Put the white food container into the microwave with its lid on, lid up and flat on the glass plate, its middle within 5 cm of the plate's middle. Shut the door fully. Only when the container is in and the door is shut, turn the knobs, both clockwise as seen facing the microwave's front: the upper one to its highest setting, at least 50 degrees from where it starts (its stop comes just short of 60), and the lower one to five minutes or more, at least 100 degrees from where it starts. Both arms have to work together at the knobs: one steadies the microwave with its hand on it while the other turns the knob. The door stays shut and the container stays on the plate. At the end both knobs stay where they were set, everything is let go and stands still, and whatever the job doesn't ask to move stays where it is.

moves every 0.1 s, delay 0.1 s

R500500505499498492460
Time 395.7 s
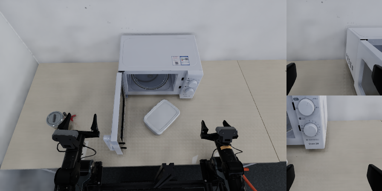C559 R586701334498529596600503501100 L438669328504505600600504496100

R501500510498495485460
R499500514497493479465
R498499516498491477484
R495500516498489476494
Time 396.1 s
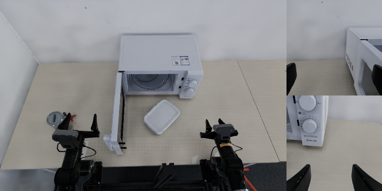C559 R586702336498533594599490505053 L438669328504505600600504496100

R493500516499487476500
R490501515499486476500
R488502515499485477500
R486503514499484478500
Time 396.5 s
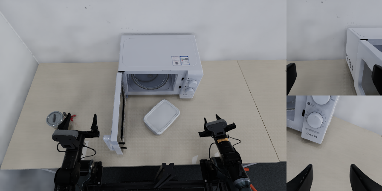C559 R584703341495537593592466518050 L438669328504505600600504496100

R485504513499484479500
R484505512500483480500
R483505512500482481500
R482506511500481481500
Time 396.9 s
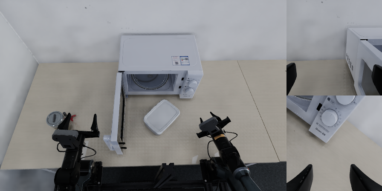C559 R580707344488541590578447534050 L438669328504505600600504496100

R481507509500480482500
R481507508501480483500
R481508506501479484500
R481509505501478484500
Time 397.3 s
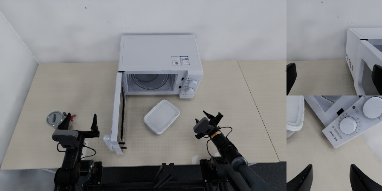C559 R574710346478545586557434549050 L438669328504505600600504496100

R480510503501478485500
R479510502502478486500
R481510501503478486500
R481509499504478487500
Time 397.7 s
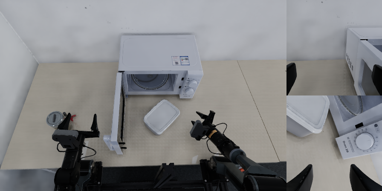C559 R568715346466550580532426559050 L438669328504505600600504496100

R481509498504477488500
R481509496504477489500
R481508495505476490500
R481507493506476491500
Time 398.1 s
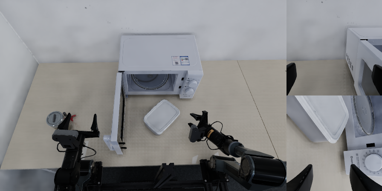C559 R563718344455553572506421562050 L438669328504505600600504496100

R480507492507476492500
R480506491508476493500
R481504491508476493500
R482503490509477495500
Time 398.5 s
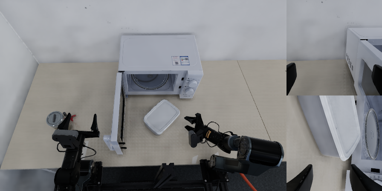C559 R557722341442554562483419556050 L438669328504505600600504496100

R481502488510477496500
R482501487510478498500
R484499489510480499500
R487498490508484500500
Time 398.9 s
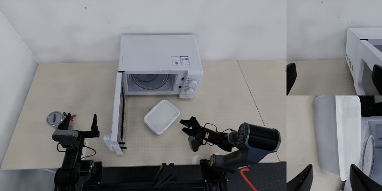C559 R551723337431551551467415541050 L438669328504505600600504496100

R491498494506490500500
R493498495505492501500
R493498495505492501500
R492498493505491502500
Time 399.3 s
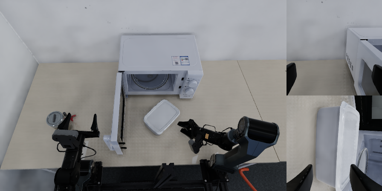C559 R549723335426549546462413531050 L438669328504505600600504496100

R491497493505490502500
R492497493505491502500
R494498496504494502500
R496498498502496501500
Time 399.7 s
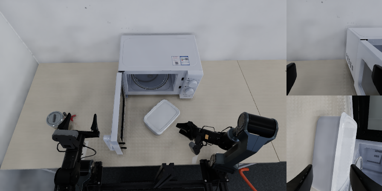C559 R547722333421546541460411522050 L438669328504505600600504496100

R498498499
R498499499
R498499499
R498499499
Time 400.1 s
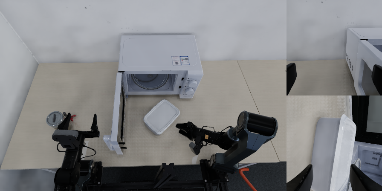C559 R546722332420545540460411520050 L438669328504505600600504496100

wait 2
R494501505500503501500
R489503511499507501500
R488505516499510500500
R489507519499513499500
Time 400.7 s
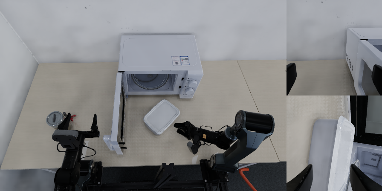C559 R543722334420544541461410521050 L438669328504505600600504496100

R489508518499513498500
R489508518499513498500
R492506515499509499500
R494504512500506499500
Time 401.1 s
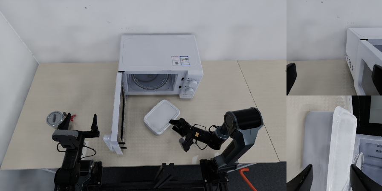C559 R538725339427546550463411527050 L438669328504505600600504496100

R496501511500503500500
R497501508
R498502505
R499503504
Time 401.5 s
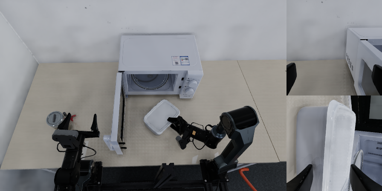C559 R536725342428545552464411527050 L438669328504505600600504496100

R500504503499501498460
R502504502499501498460
R502504501499501498465
R502503501499501499484
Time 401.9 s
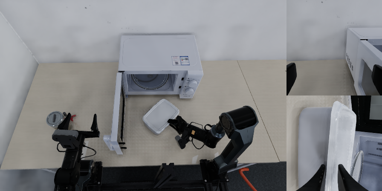C559 R536725342428545552464411527013 L438669328504505600600504496100

R502503501499501499491
R502503501499501499491
R502503500500501499491
R502500500
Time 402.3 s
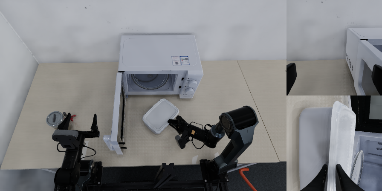C559 R536725343428545552464411527010 L438669328504505600600504496100

R503497499
R503488497
R504480495501500501491
R503474495502500503491
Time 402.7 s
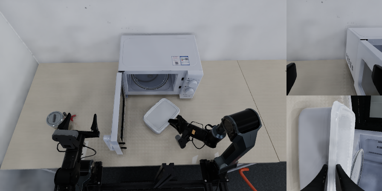C559 R537723343429547553463412528010 L438669328504505600600504496100

R501469494504499505491
R500477495503499505491
R499486496502499504491
R498492497501499503491
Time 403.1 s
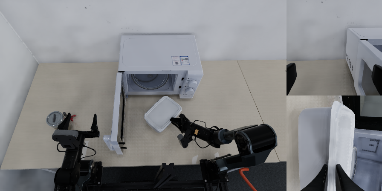C559 R538717342428544554465410527009 L438669328504505600600504496100

R498493498
R499493499
R498493499502499502491
R498494499
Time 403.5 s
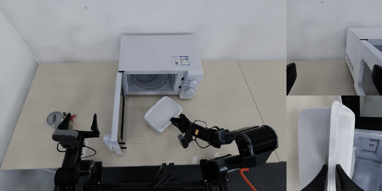C559 R538717341428544554465410527009 L438669328504505600600504496100

R498495499
R498496499
R499497500
hold
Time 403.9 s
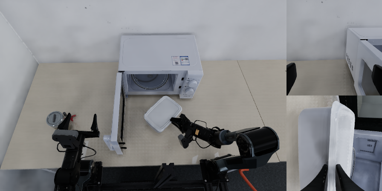C559 R537715341427543554466410526009 L438669328504505600600504496100

hold
hold
hold
R486489510502505501491
R472478518503509503491
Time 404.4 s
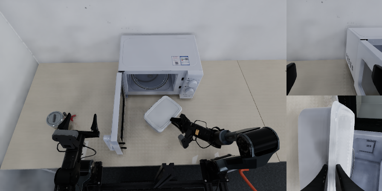C559 R537715341427542553467409525009 L438669328504505600600504496100

R471476530503514503491
R476480537503517503491
R482486534502515502491
R485493536502515501491
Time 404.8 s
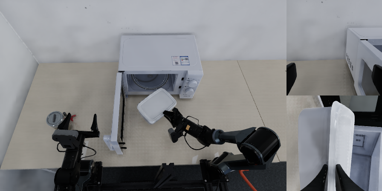C559 R527707349433536565475407525009 L438669328504505600600504496100

R486498539501515500491
R487500537501514500491
R489500539502515500491
R489501541502515500491
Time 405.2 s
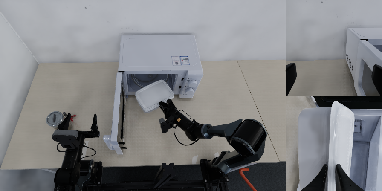C559 R522706361444534576480406527009 L438669328504505600600504496100

R489500541503514501491
R490500542504513501491
R490501542504513501491
R490502542504512500491
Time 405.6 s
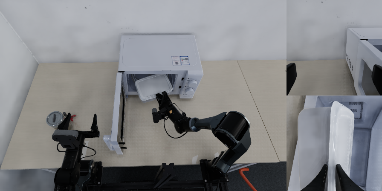C559 R519706375457531585486405527009 L438669328504505600600504496100

R491503542503512500491
R492505542503511500491
R493505538502510500491
R496506534502508500491
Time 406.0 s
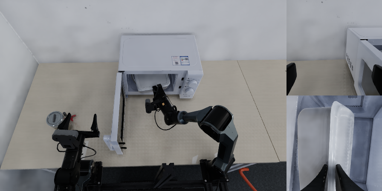C559 R515708388468528591490404526009 L438669328504505600600504496100

R497507528501506499491
R497507523500504499491
R497506519500503499491
R497505514
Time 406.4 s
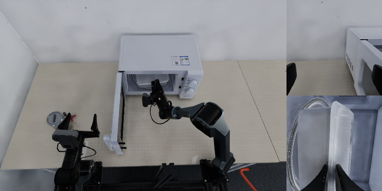C559 R514710397475526593493403525009 L438669328504505600600504496100

R497508510
R497509508
R497509508
R496508508
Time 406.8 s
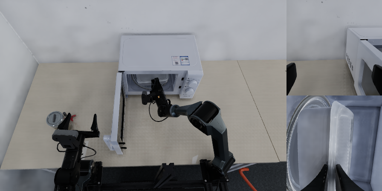C559 R515711401477526594493403525009 L438669328504505600600504496100

R495508508
R495507506
R495507503
R495507501
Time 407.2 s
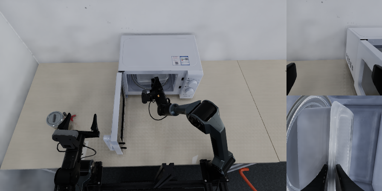C559 R515712403477525594493403524009 L438669328504505600600504496100

R495506500
R495506500
R495506500
R496506500
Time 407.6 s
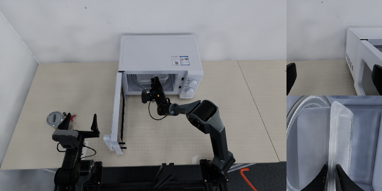C559 R514712404477525594494403524009 L438669328504505600600504496100

R497506499
R498506499
R499506498
R499506498
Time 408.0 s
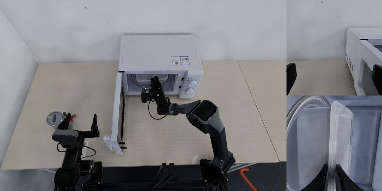C559 R514712404476525594493403524009 L438669328504505600600504496100

R499505498
R500505499
R500505499
R500505499
R500504499
R500504499
R500504499
R500504499
R500503499
R500503499
R500503499
R501502499
R501502499
R501502499
R501502500
R500502499500501500521
R500502499500501500521
R500500500500501500515
R500494501
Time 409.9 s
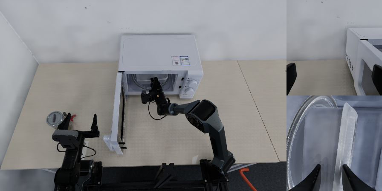C559 R514715404476527593491404526028 L438669328504505600600504496100

R500494501
R500494501
R500494501
R502494489
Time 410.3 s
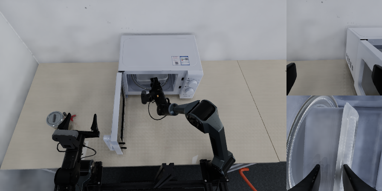C559 R514715403477527593491404526029 L438669328504505600600504496100

R505494477
R508491466 L504503501496502498460
R510485462502501502500 L509507501492505497460
R511476463505501504500 L512509502488507496460
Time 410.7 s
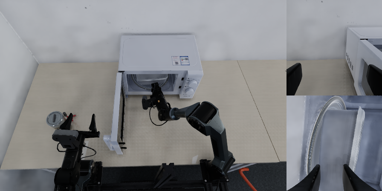C559 R515718394476532592489405530029 L438669328505507600600504495076

R508475478506502504500 L510505502491506496460
R514476481504501506500 L509505501491505496460
R520476478503501507500 L510506501489505496463
R525476472502501508500 L512507501487506496479
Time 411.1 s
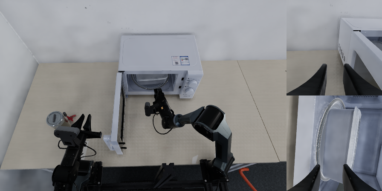C559 R520715384476532592490405531029 L441672329512517598599498488013

R527475472501500509500 L513508500486506496500
R529475475501500510500 L512508499486506497500
R531475477500500511500 L512509499486505497500
R520480486501499509500 L508505499490503498500
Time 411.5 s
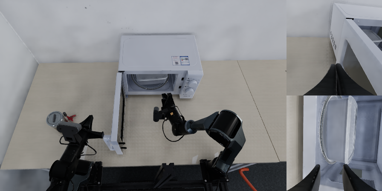C559 R529711373474533591497406534029 L446676329520531593598491482000

R523482488501501509532 L508505499490503498500
R528481488501503510532 L510506498489504498500
R535479485500505512518 L512508497486505497500
R525482491501504509500 L509505498490504498500
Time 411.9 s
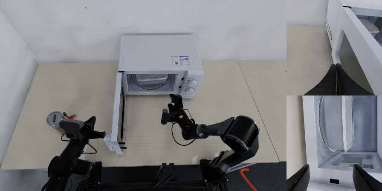C559 R539708368473534590506407537060 L448678328524541588597487480000

R526483493502505509500 L508505497489503499500
R531481492502507510500 L507506497488503500500
R538479490502509512500 L509507496486503500500
R527483494502506510500 L507505497490502499500
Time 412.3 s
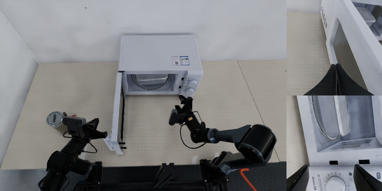C559 R549704364475534591517409538061 L451681327528552581596482478000

R529484495502507510500 L506505496490502500500
R533482494502508511500 L507506495488502500500
R536480492502509511500 L508506495486503501500
R527484494502507508500 L506504496489502500500
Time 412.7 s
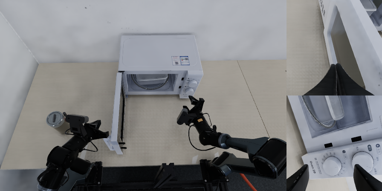C559 R559701362480533592531413538061 L453683326529561574596480479000

R523486495502506507500 L506503496491502500500
R521486496503505506500 L505503496492502500500
R520485497503505506500 L505502497492502501500
R517487497503504505500 L504502497493501501500
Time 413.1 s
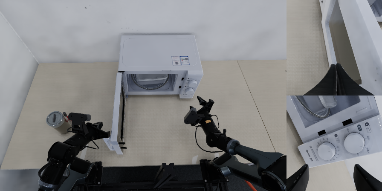C559 R567699360484533593540416536061 L454685324530568566595478479000

R514488498503503504500 L504501498495501501500
R512488498503503504500 L503501498496500501500
R510488499503503503500 L502500499496500501500
R510489499503503503500 L501500500496500501500
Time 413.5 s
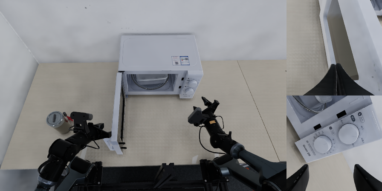C559 R572697358486533593545418536061 L455686323531572562595477480000

R510489500504503502500 L501500500496500501500
R510488500504502503500 L502500499496501501500
R507489500504501502500 L503499499
R504490501503501501500 L502499500
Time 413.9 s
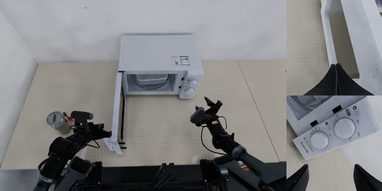C559 R574697358488533594549420534061 L455686323530575560595477481000

R502491501504501500500 L502498500
R502490502504501500500 L501498501
R502489502504501500500 L501498501
R502489503505500500500
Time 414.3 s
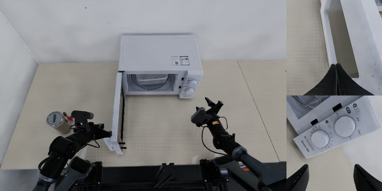C559 R575697357488534593549420535061 L456686323530575559595477480000

R502490503504500499500
R501492502503500500500
R501494502
R501495502
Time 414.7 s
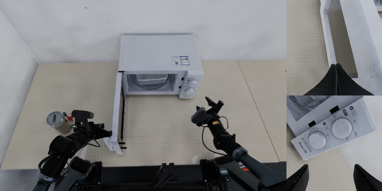C559 R575695358488531594549419533061 L456686323530575558595477480000

R500497501
R500498501
hold
hold
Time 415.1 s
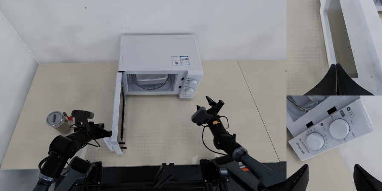C559 R575694358488530595549419532061 L456686323530575558595477480000

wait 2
L513500499501506500500
L527500499501513500500
L536499500502517500500
L540498502503519501500
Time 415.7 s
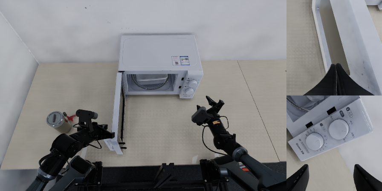C559 R575694358488530595549419532061 L461687322535576554593477472000

L543497503504520501500
L545496504505520501500
L538496504505516501500
L539495506505515500500
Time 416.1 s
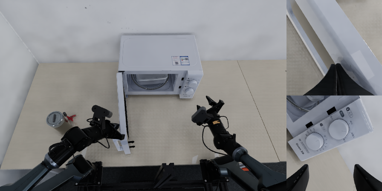C559 R575694358488530595549419532061 L474687323544577546585480452000

L541496509505514501500
L545496510506515501500
L532495507505511499500
L532495509505509499500
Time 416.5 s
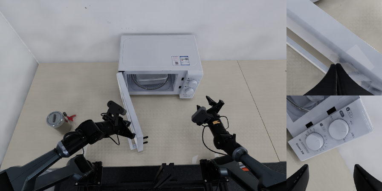C559 R575694358488530595549419532061 L486687326548578541578485439000

L535497511504509500500
L542495514505510500500
L533495511505508499500
L532496514505506500500
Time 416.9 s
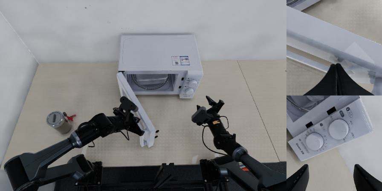C559 R575694358488530595549419532061 L496688330549578539572489431000

L534495517505505500500
L539496521505506501500
L529496516505505500500
L527496518506503500500
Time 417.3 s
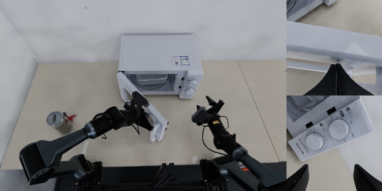C559 R575694358488530595549419532061 L507688336550578538568491428000

L529496522506500499500
L534496527507499499500
L526495521506499499500
L524495523506497497500
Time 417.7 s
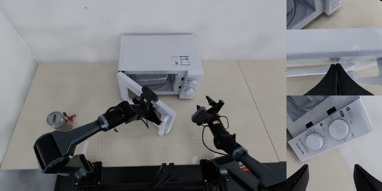C559 R575694358488530595549419532061 L515688344549577541568496427000

L525495527507495497500
L528495532508493496500
L522494524507495496500
L520494526506494495500
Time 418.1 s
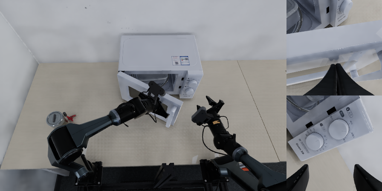C559 R575694358488530595549419532061 L522689353546574548573500431000

L520494530506492495500
L522494536507489494500
L517494527506492495500
L514494528506492495500
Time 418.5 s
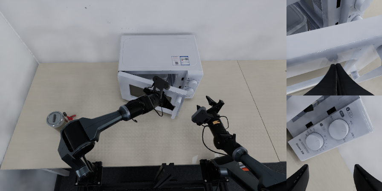C559 R575694358488530595549419532061 L527689364543570557579501439000

L514494532506491495500
L513493532506491495500
L511494531505491495500
L507494529505491496500
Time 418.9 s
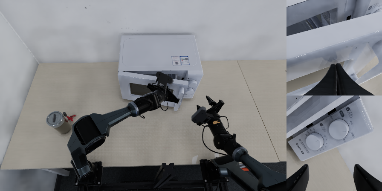C559 R575694358488530595549419532061 L532690373540565565585501447000

L503494523504493497500
L499493520504495498500
L497492518503496499500
L497491521504497499500
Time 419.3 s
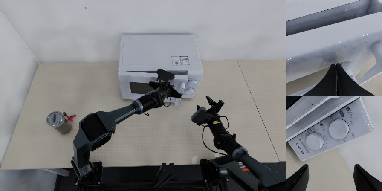C559 R575694358488530595549419532061 L534690378536563568588500453000

L496491521504497499500
L495490522504498498500
L493489523504498498500
L492488524504498498500
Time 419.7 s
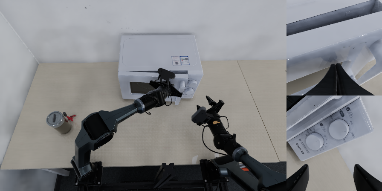C559 R575694358488530595549419532061 L534690380535563569589500455000

L491487524504498499500
L489487521504498499500
L500500500500500500500
L500500500
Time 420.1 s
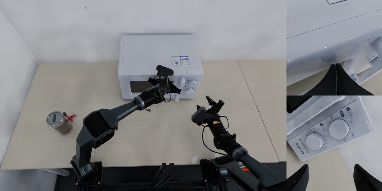C559 R575694358488530595549419532061 L533689384534563570590501456000

L499498501
L499498501
L499497501
L499497501
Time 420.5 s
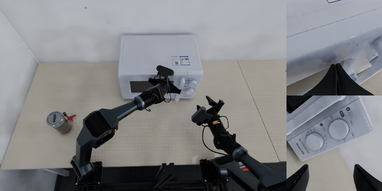C559 R575694358488530595549419532061 L533690384534563570590501456000

L496486491
L494475481
L494472479
L493465485
L492462494
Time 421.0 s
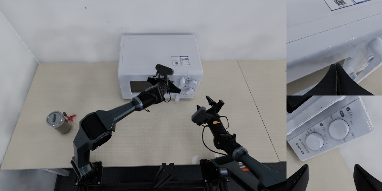C559 R575694358488530595549419532061 L531684381533563571590501457000

L491459500
R495500514504502498500 L488464513497502501500
R489499528508504495500 L484473526494503502500
R489496534511505494500 L483483530493504503500
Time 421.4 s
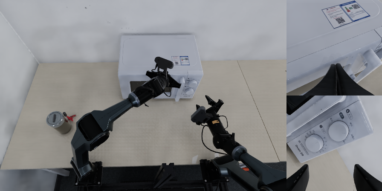C559 R574694360488529595549418531061 L529673384534564569590501456000

R491493537513506493500 L485496532491505505500
R490495536512505494500 L488503531491505506500
R489494533511504495500 L489504528492505506500
R492495524509503496500 L492503519494505504500
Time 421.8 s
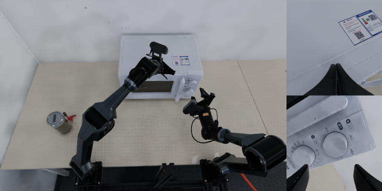C559 R570695372495519598544412519061 L523670396533572561588500452000

R495497520506503498500 L495507512496504503500
R497499517504502498500 L498510508497503502500
R498500516503501499500 L499511506498502501500
R499500512 L500509504
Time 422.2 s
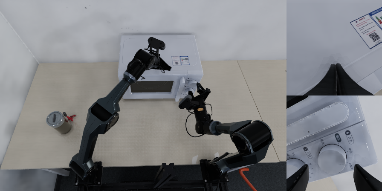C559 R567695379498514599542410513061 L521673401533576557586501449000

R500499509 L500507502
R500499508 L501507501
R500500508 L502508500
R500500506 L502506499
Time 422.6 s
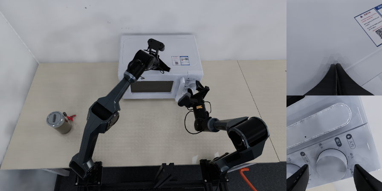C559 R567695383498512599541410512061 L520677402532577555586501449000

R500501505 L502504499
R500501504 L501504498
R500501502 L501503498
L500503497
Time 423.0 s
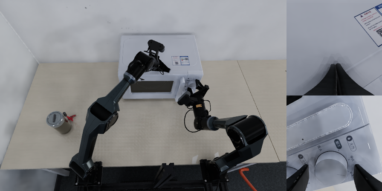C559 R567695384498512599541410512061 L520678402533576556586501448000

L500503497
L500503497
L500503497
L500503497
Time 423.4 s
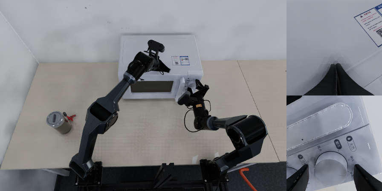C559 R567695384498512599541410512061 L521678402533575557586501448000

L500503497
L500503498
L500503498
L500503499
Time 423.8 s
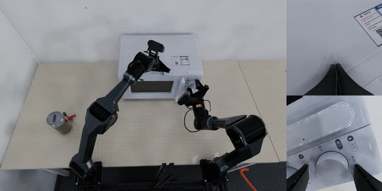C559 R567695384498512599541410512061 L520678402534575557586501448000

L499503499
L499502499
L499502499
L500502499
L500502499
L499502499
L499502500
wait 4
R500500500500501500494 L500503499499500500504
R500500500500501500494 L500504500
R500500500500502515488 L500504500
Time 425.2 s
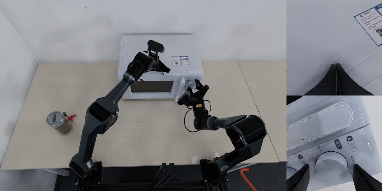C559 R567695384498512599541410512057 L520678402534575557586501448000

R500500500501503529488 L500504499
R500500500501505546488 L501504499
R499500500502506555488 L501504499
R499498500502506557488 L500504500
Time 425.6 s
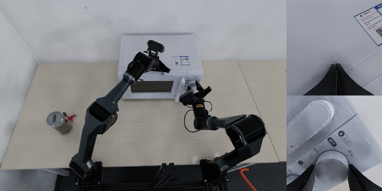C559 R567695384498512599569428510044 L520678402534575556586500448000

R500498500502507556494 L500504500
R500497501502506546494 L500504500
R500497501502505538494 L500503500
R501497501501504527504 L500503500
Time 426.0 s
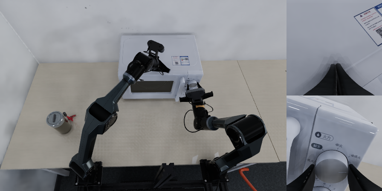C559 R567696384499512599597477504044 L520678402534575557586500448000

R501497501501503520500 L500503500
R501497501501502512500 L500503500
R501497501501502507500 L500503500
R500497501501501504500 L500503500
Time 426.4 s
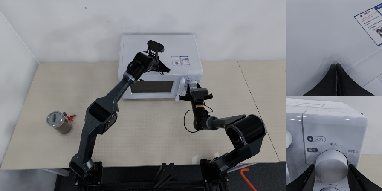C559 R567696384499512599600496502044 L520678402534575556586500448000

R500497501 L500503500
R501497501 L500503500
R501497501 L500503500
R501497501 L500503500
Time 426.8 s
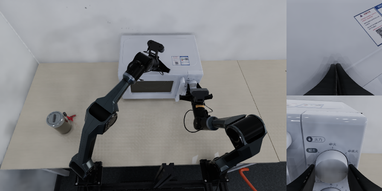C559 R567696384499512599600498502044 L520678402534575556586500448000

R500497501 L500503500
R500497501 L501503499
R501497501 L500503500
R501497501 L500503500
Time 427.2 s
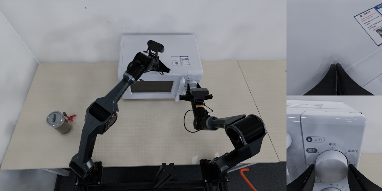C559 R567696384499512599600498501044 L520678402534575556586500448000

R500498501 L500503500
R500498501 L500503500
R500498501 L500503500
R500498501 L500503500
R500498500 L500503500
L500503500
R500498500 L500503500
L500503500
L500503500
L500503500
L500503500
R500499500500500500518 L500503500
R500499500500500500518 L500503500
R500501499500500499511 L500503500
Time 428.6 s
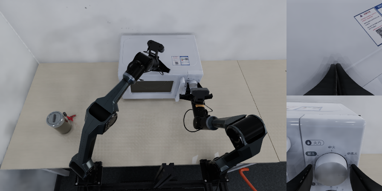C559 R567694385500510599600500500055 L520678402534575556586500448000

R499507497498499498500 L500503500
R499508497497499498500 L500503500
R499508497497499498500 L499503500
R499507498497499498500 L499503500
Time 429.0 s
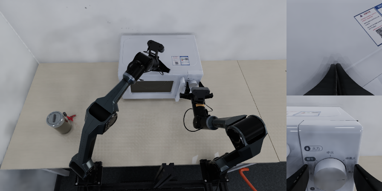C559 R568693385500509600600501499061 L520678402534575556586500448000

R499506487497498491500 L500503500
R498503476498498484500 L500503500
R499505478498497479500 L500503500
R500505486499497477500 L500503500
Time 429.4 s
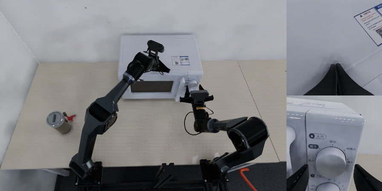C559 R567696380499512599599489502061 L520678402534575557586500448000

R500507495499497477500 L500503500
R500508499498496477500 L500502500
R499512501497496477500 L500502500
R498515501497496476500 L500503500
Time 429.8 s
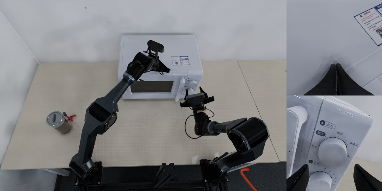C559 R567698378499514599594465506061 L520678402534575557586500448000

R500516501497496476500 L500502501
R500515501497496476500 L500502501
R500514501497496477500 L500502500
R500514501497496477500 L500502500
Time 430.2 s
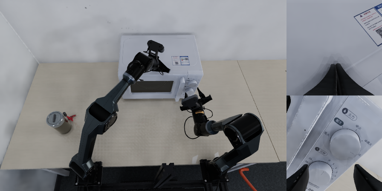C559 R567703378498518598581442513061 L520678402534575557586500448000

R501514501497496477500 L500502501
R501514501497496476500 L500502501
R501515501497496476500 L500502500
R500515502497496476500 L500502500
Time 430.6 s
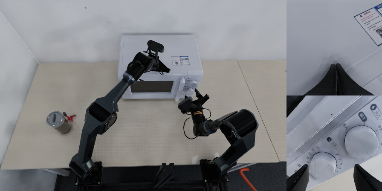C559 R567708378498522598562424519061 L520678402534575557586500448000

R500512506499497482500 L500502501
R500508510500498488500 L500502501
R500504512501499493500 L500502500
R500502511502499496500 L500502500
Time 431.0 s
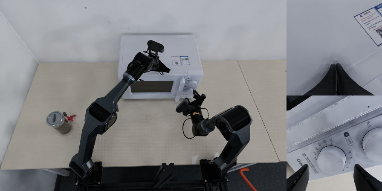C559 R567712379499525597545414523061 L520678402534575557586500448000

R500501511502499498500 L500502500
R500500511 L500502500
R499499510 L500503500
R499499509 L500502500
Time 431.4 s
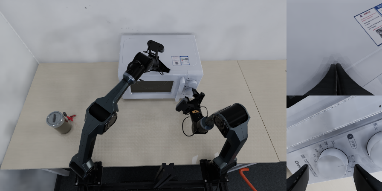C559 R567713382499525597543413523061 L520678402534575557586500448000

R500499508 L500502500
R500499507 L500502500
R500498505 L500502500
R500498504 L500502500
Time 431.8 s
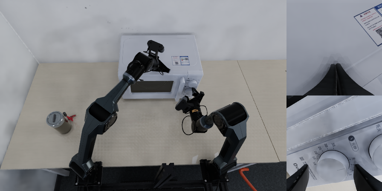C559 R567714383499525597543413523061 L520678402534575557586500448000

R500498503 L500502501
R500498503 L500502500
R500498503 L500502500
R500498503 L500502500
R500498502 L500502501
L500502501
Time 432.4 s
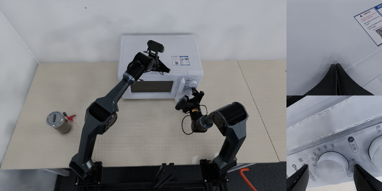C559 R567714384498524597543412523061 L520678402534575557586500448000

L500502500
L500502500
R500498501501500500494 L500502500
R500498500501500500494 L500502500
R500499500501500500488 L500503500
R500499500501500500488 L500502500
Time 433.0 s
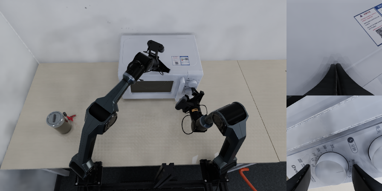C559 R567713384498524597543412523054 L520678402534575557586500448000

R500499500501500500488 L500503500
R500499500501500500488 L500503500
R500498500501500500488 L500502500
R500498500501500500494 L500502500
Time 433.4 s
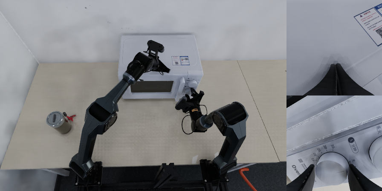C559 R567714384498524597542412523045 L520678402534575557586500448000

R500498500501500500494 L500502500
R500498500501504516494 L500502501
R500498500502508533504 L500502501
R500499500502512552500 L500502501
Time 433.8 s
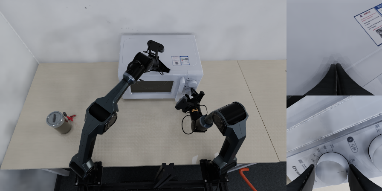C559 R567714384498524597550416522045 L520678402534575557586500448000

R500498500502515563500
R500498501502516568500
R500499501502517570500
R500498501502517570500
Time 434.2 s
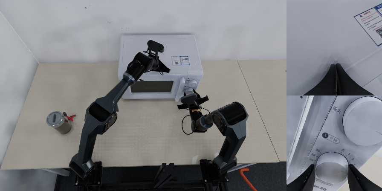C559 R567714384499524597593465510044 L520678402534575557586500448000

R500499501502517571500
R501499501502517571500
R500499501501517571500
R500499501501515563500
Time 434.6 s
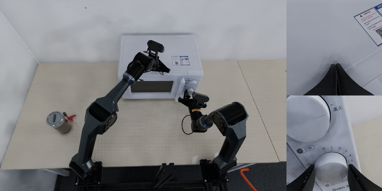C559 R567714384500523597591541490044 L520678402534575557586500448000

R500499501501513555500
R499499501500510541500 L500502500
R499499501500507531500 L500502500
R499500501499504517500
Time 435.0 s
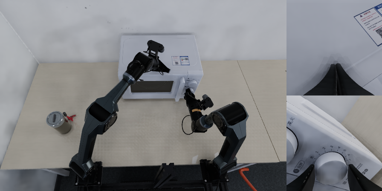C559 R567714384500524597552583480044 L520678402534575557586500448000

R499499502499502509500 L500502500
R500500502499501503500 L500502500
R500500502499501501504 L500502500
L500502501
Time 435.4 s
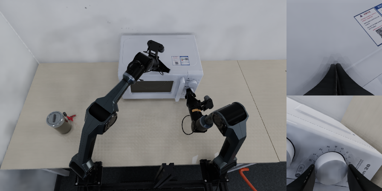C559 R567714384501524597542588478043 L520678402534575557586500448000

L500502501
R499500502
hold
hold
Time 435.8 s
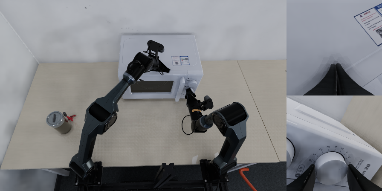C559 R567714383501524597542588478043 L520678402534575557586500448000

L500502500
hold
R500500502499500500519 L500502500
R500500502499500500519 L500502500
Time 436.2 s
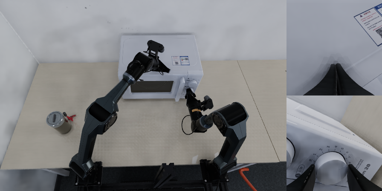C559 R567714384501524597542588478046 L520678402534575557586500448000

R500501501498500500511 L500502500
R501505498497500499500 L500502500
R501505498 L500502500
R501504498 L500502501
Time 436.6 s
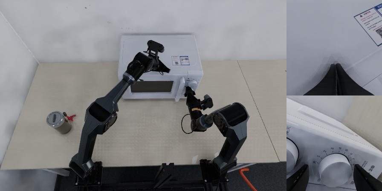C559 R567713385501523597541589479061 L520678402534575557586500448000

R500501485 L500502500
R500496473 L500502500
R501490465498498497500 L499491498
R501484464497497494500 L497481495
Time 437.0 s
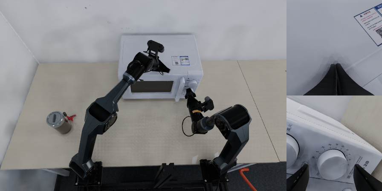C559 R567712380501525597542588477061 L520678402534575556586500448000

R502481468495494489500 L494470492501500500500
R502481472493493486500 L493459490504500498500
R503482474491492483500 L493448488509500494500
R503482475491491483500 L491437485514501491500
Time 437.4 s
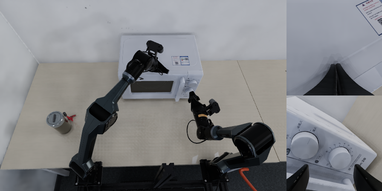C559 R569703370499527596552583477061 L517677398530580551586500449000

R501492482493493488500 L495441490514501491500
R499500490495496493500 L501451498513501491500
R498503496497498497500 L504462503511501493500
R498502498 L504469504510501494500
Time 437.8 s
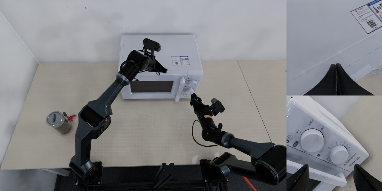C559 R570699365497533594563574476061 L515669394533577554586500449000

R497501499 L504469504510500494500
R497500500 L504467504510500494500
R498500500 L503471503508501495500
L502479502506501497500
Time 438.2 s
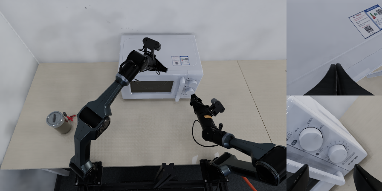C559 R570700365497534594563573476061 L516666395535574558586499449000

L501488502504500499500
L500494501
L500498500
hold
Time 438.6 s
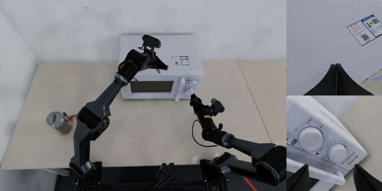C559 R570700365496534594563573475061 L516662395536571561586500449000

hold
hold
hold
hold
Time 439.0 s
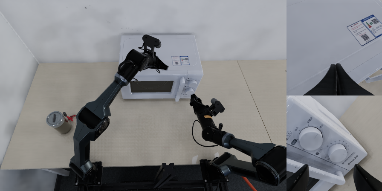C559 R570700365496534594563573475061 L516662395536571561586500449000

hold
hold
hold
hold
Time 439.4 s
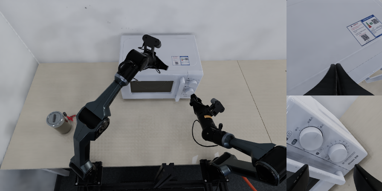C559 R570700365496534594564573476061 L516662395536571561586501449000

hold
hold
hold
hold
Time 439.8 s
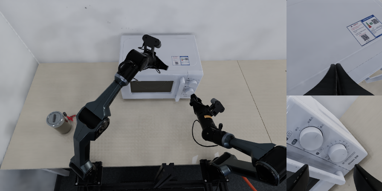C559 R570700365496534594564573476061 L516662395536571561586501449000

done
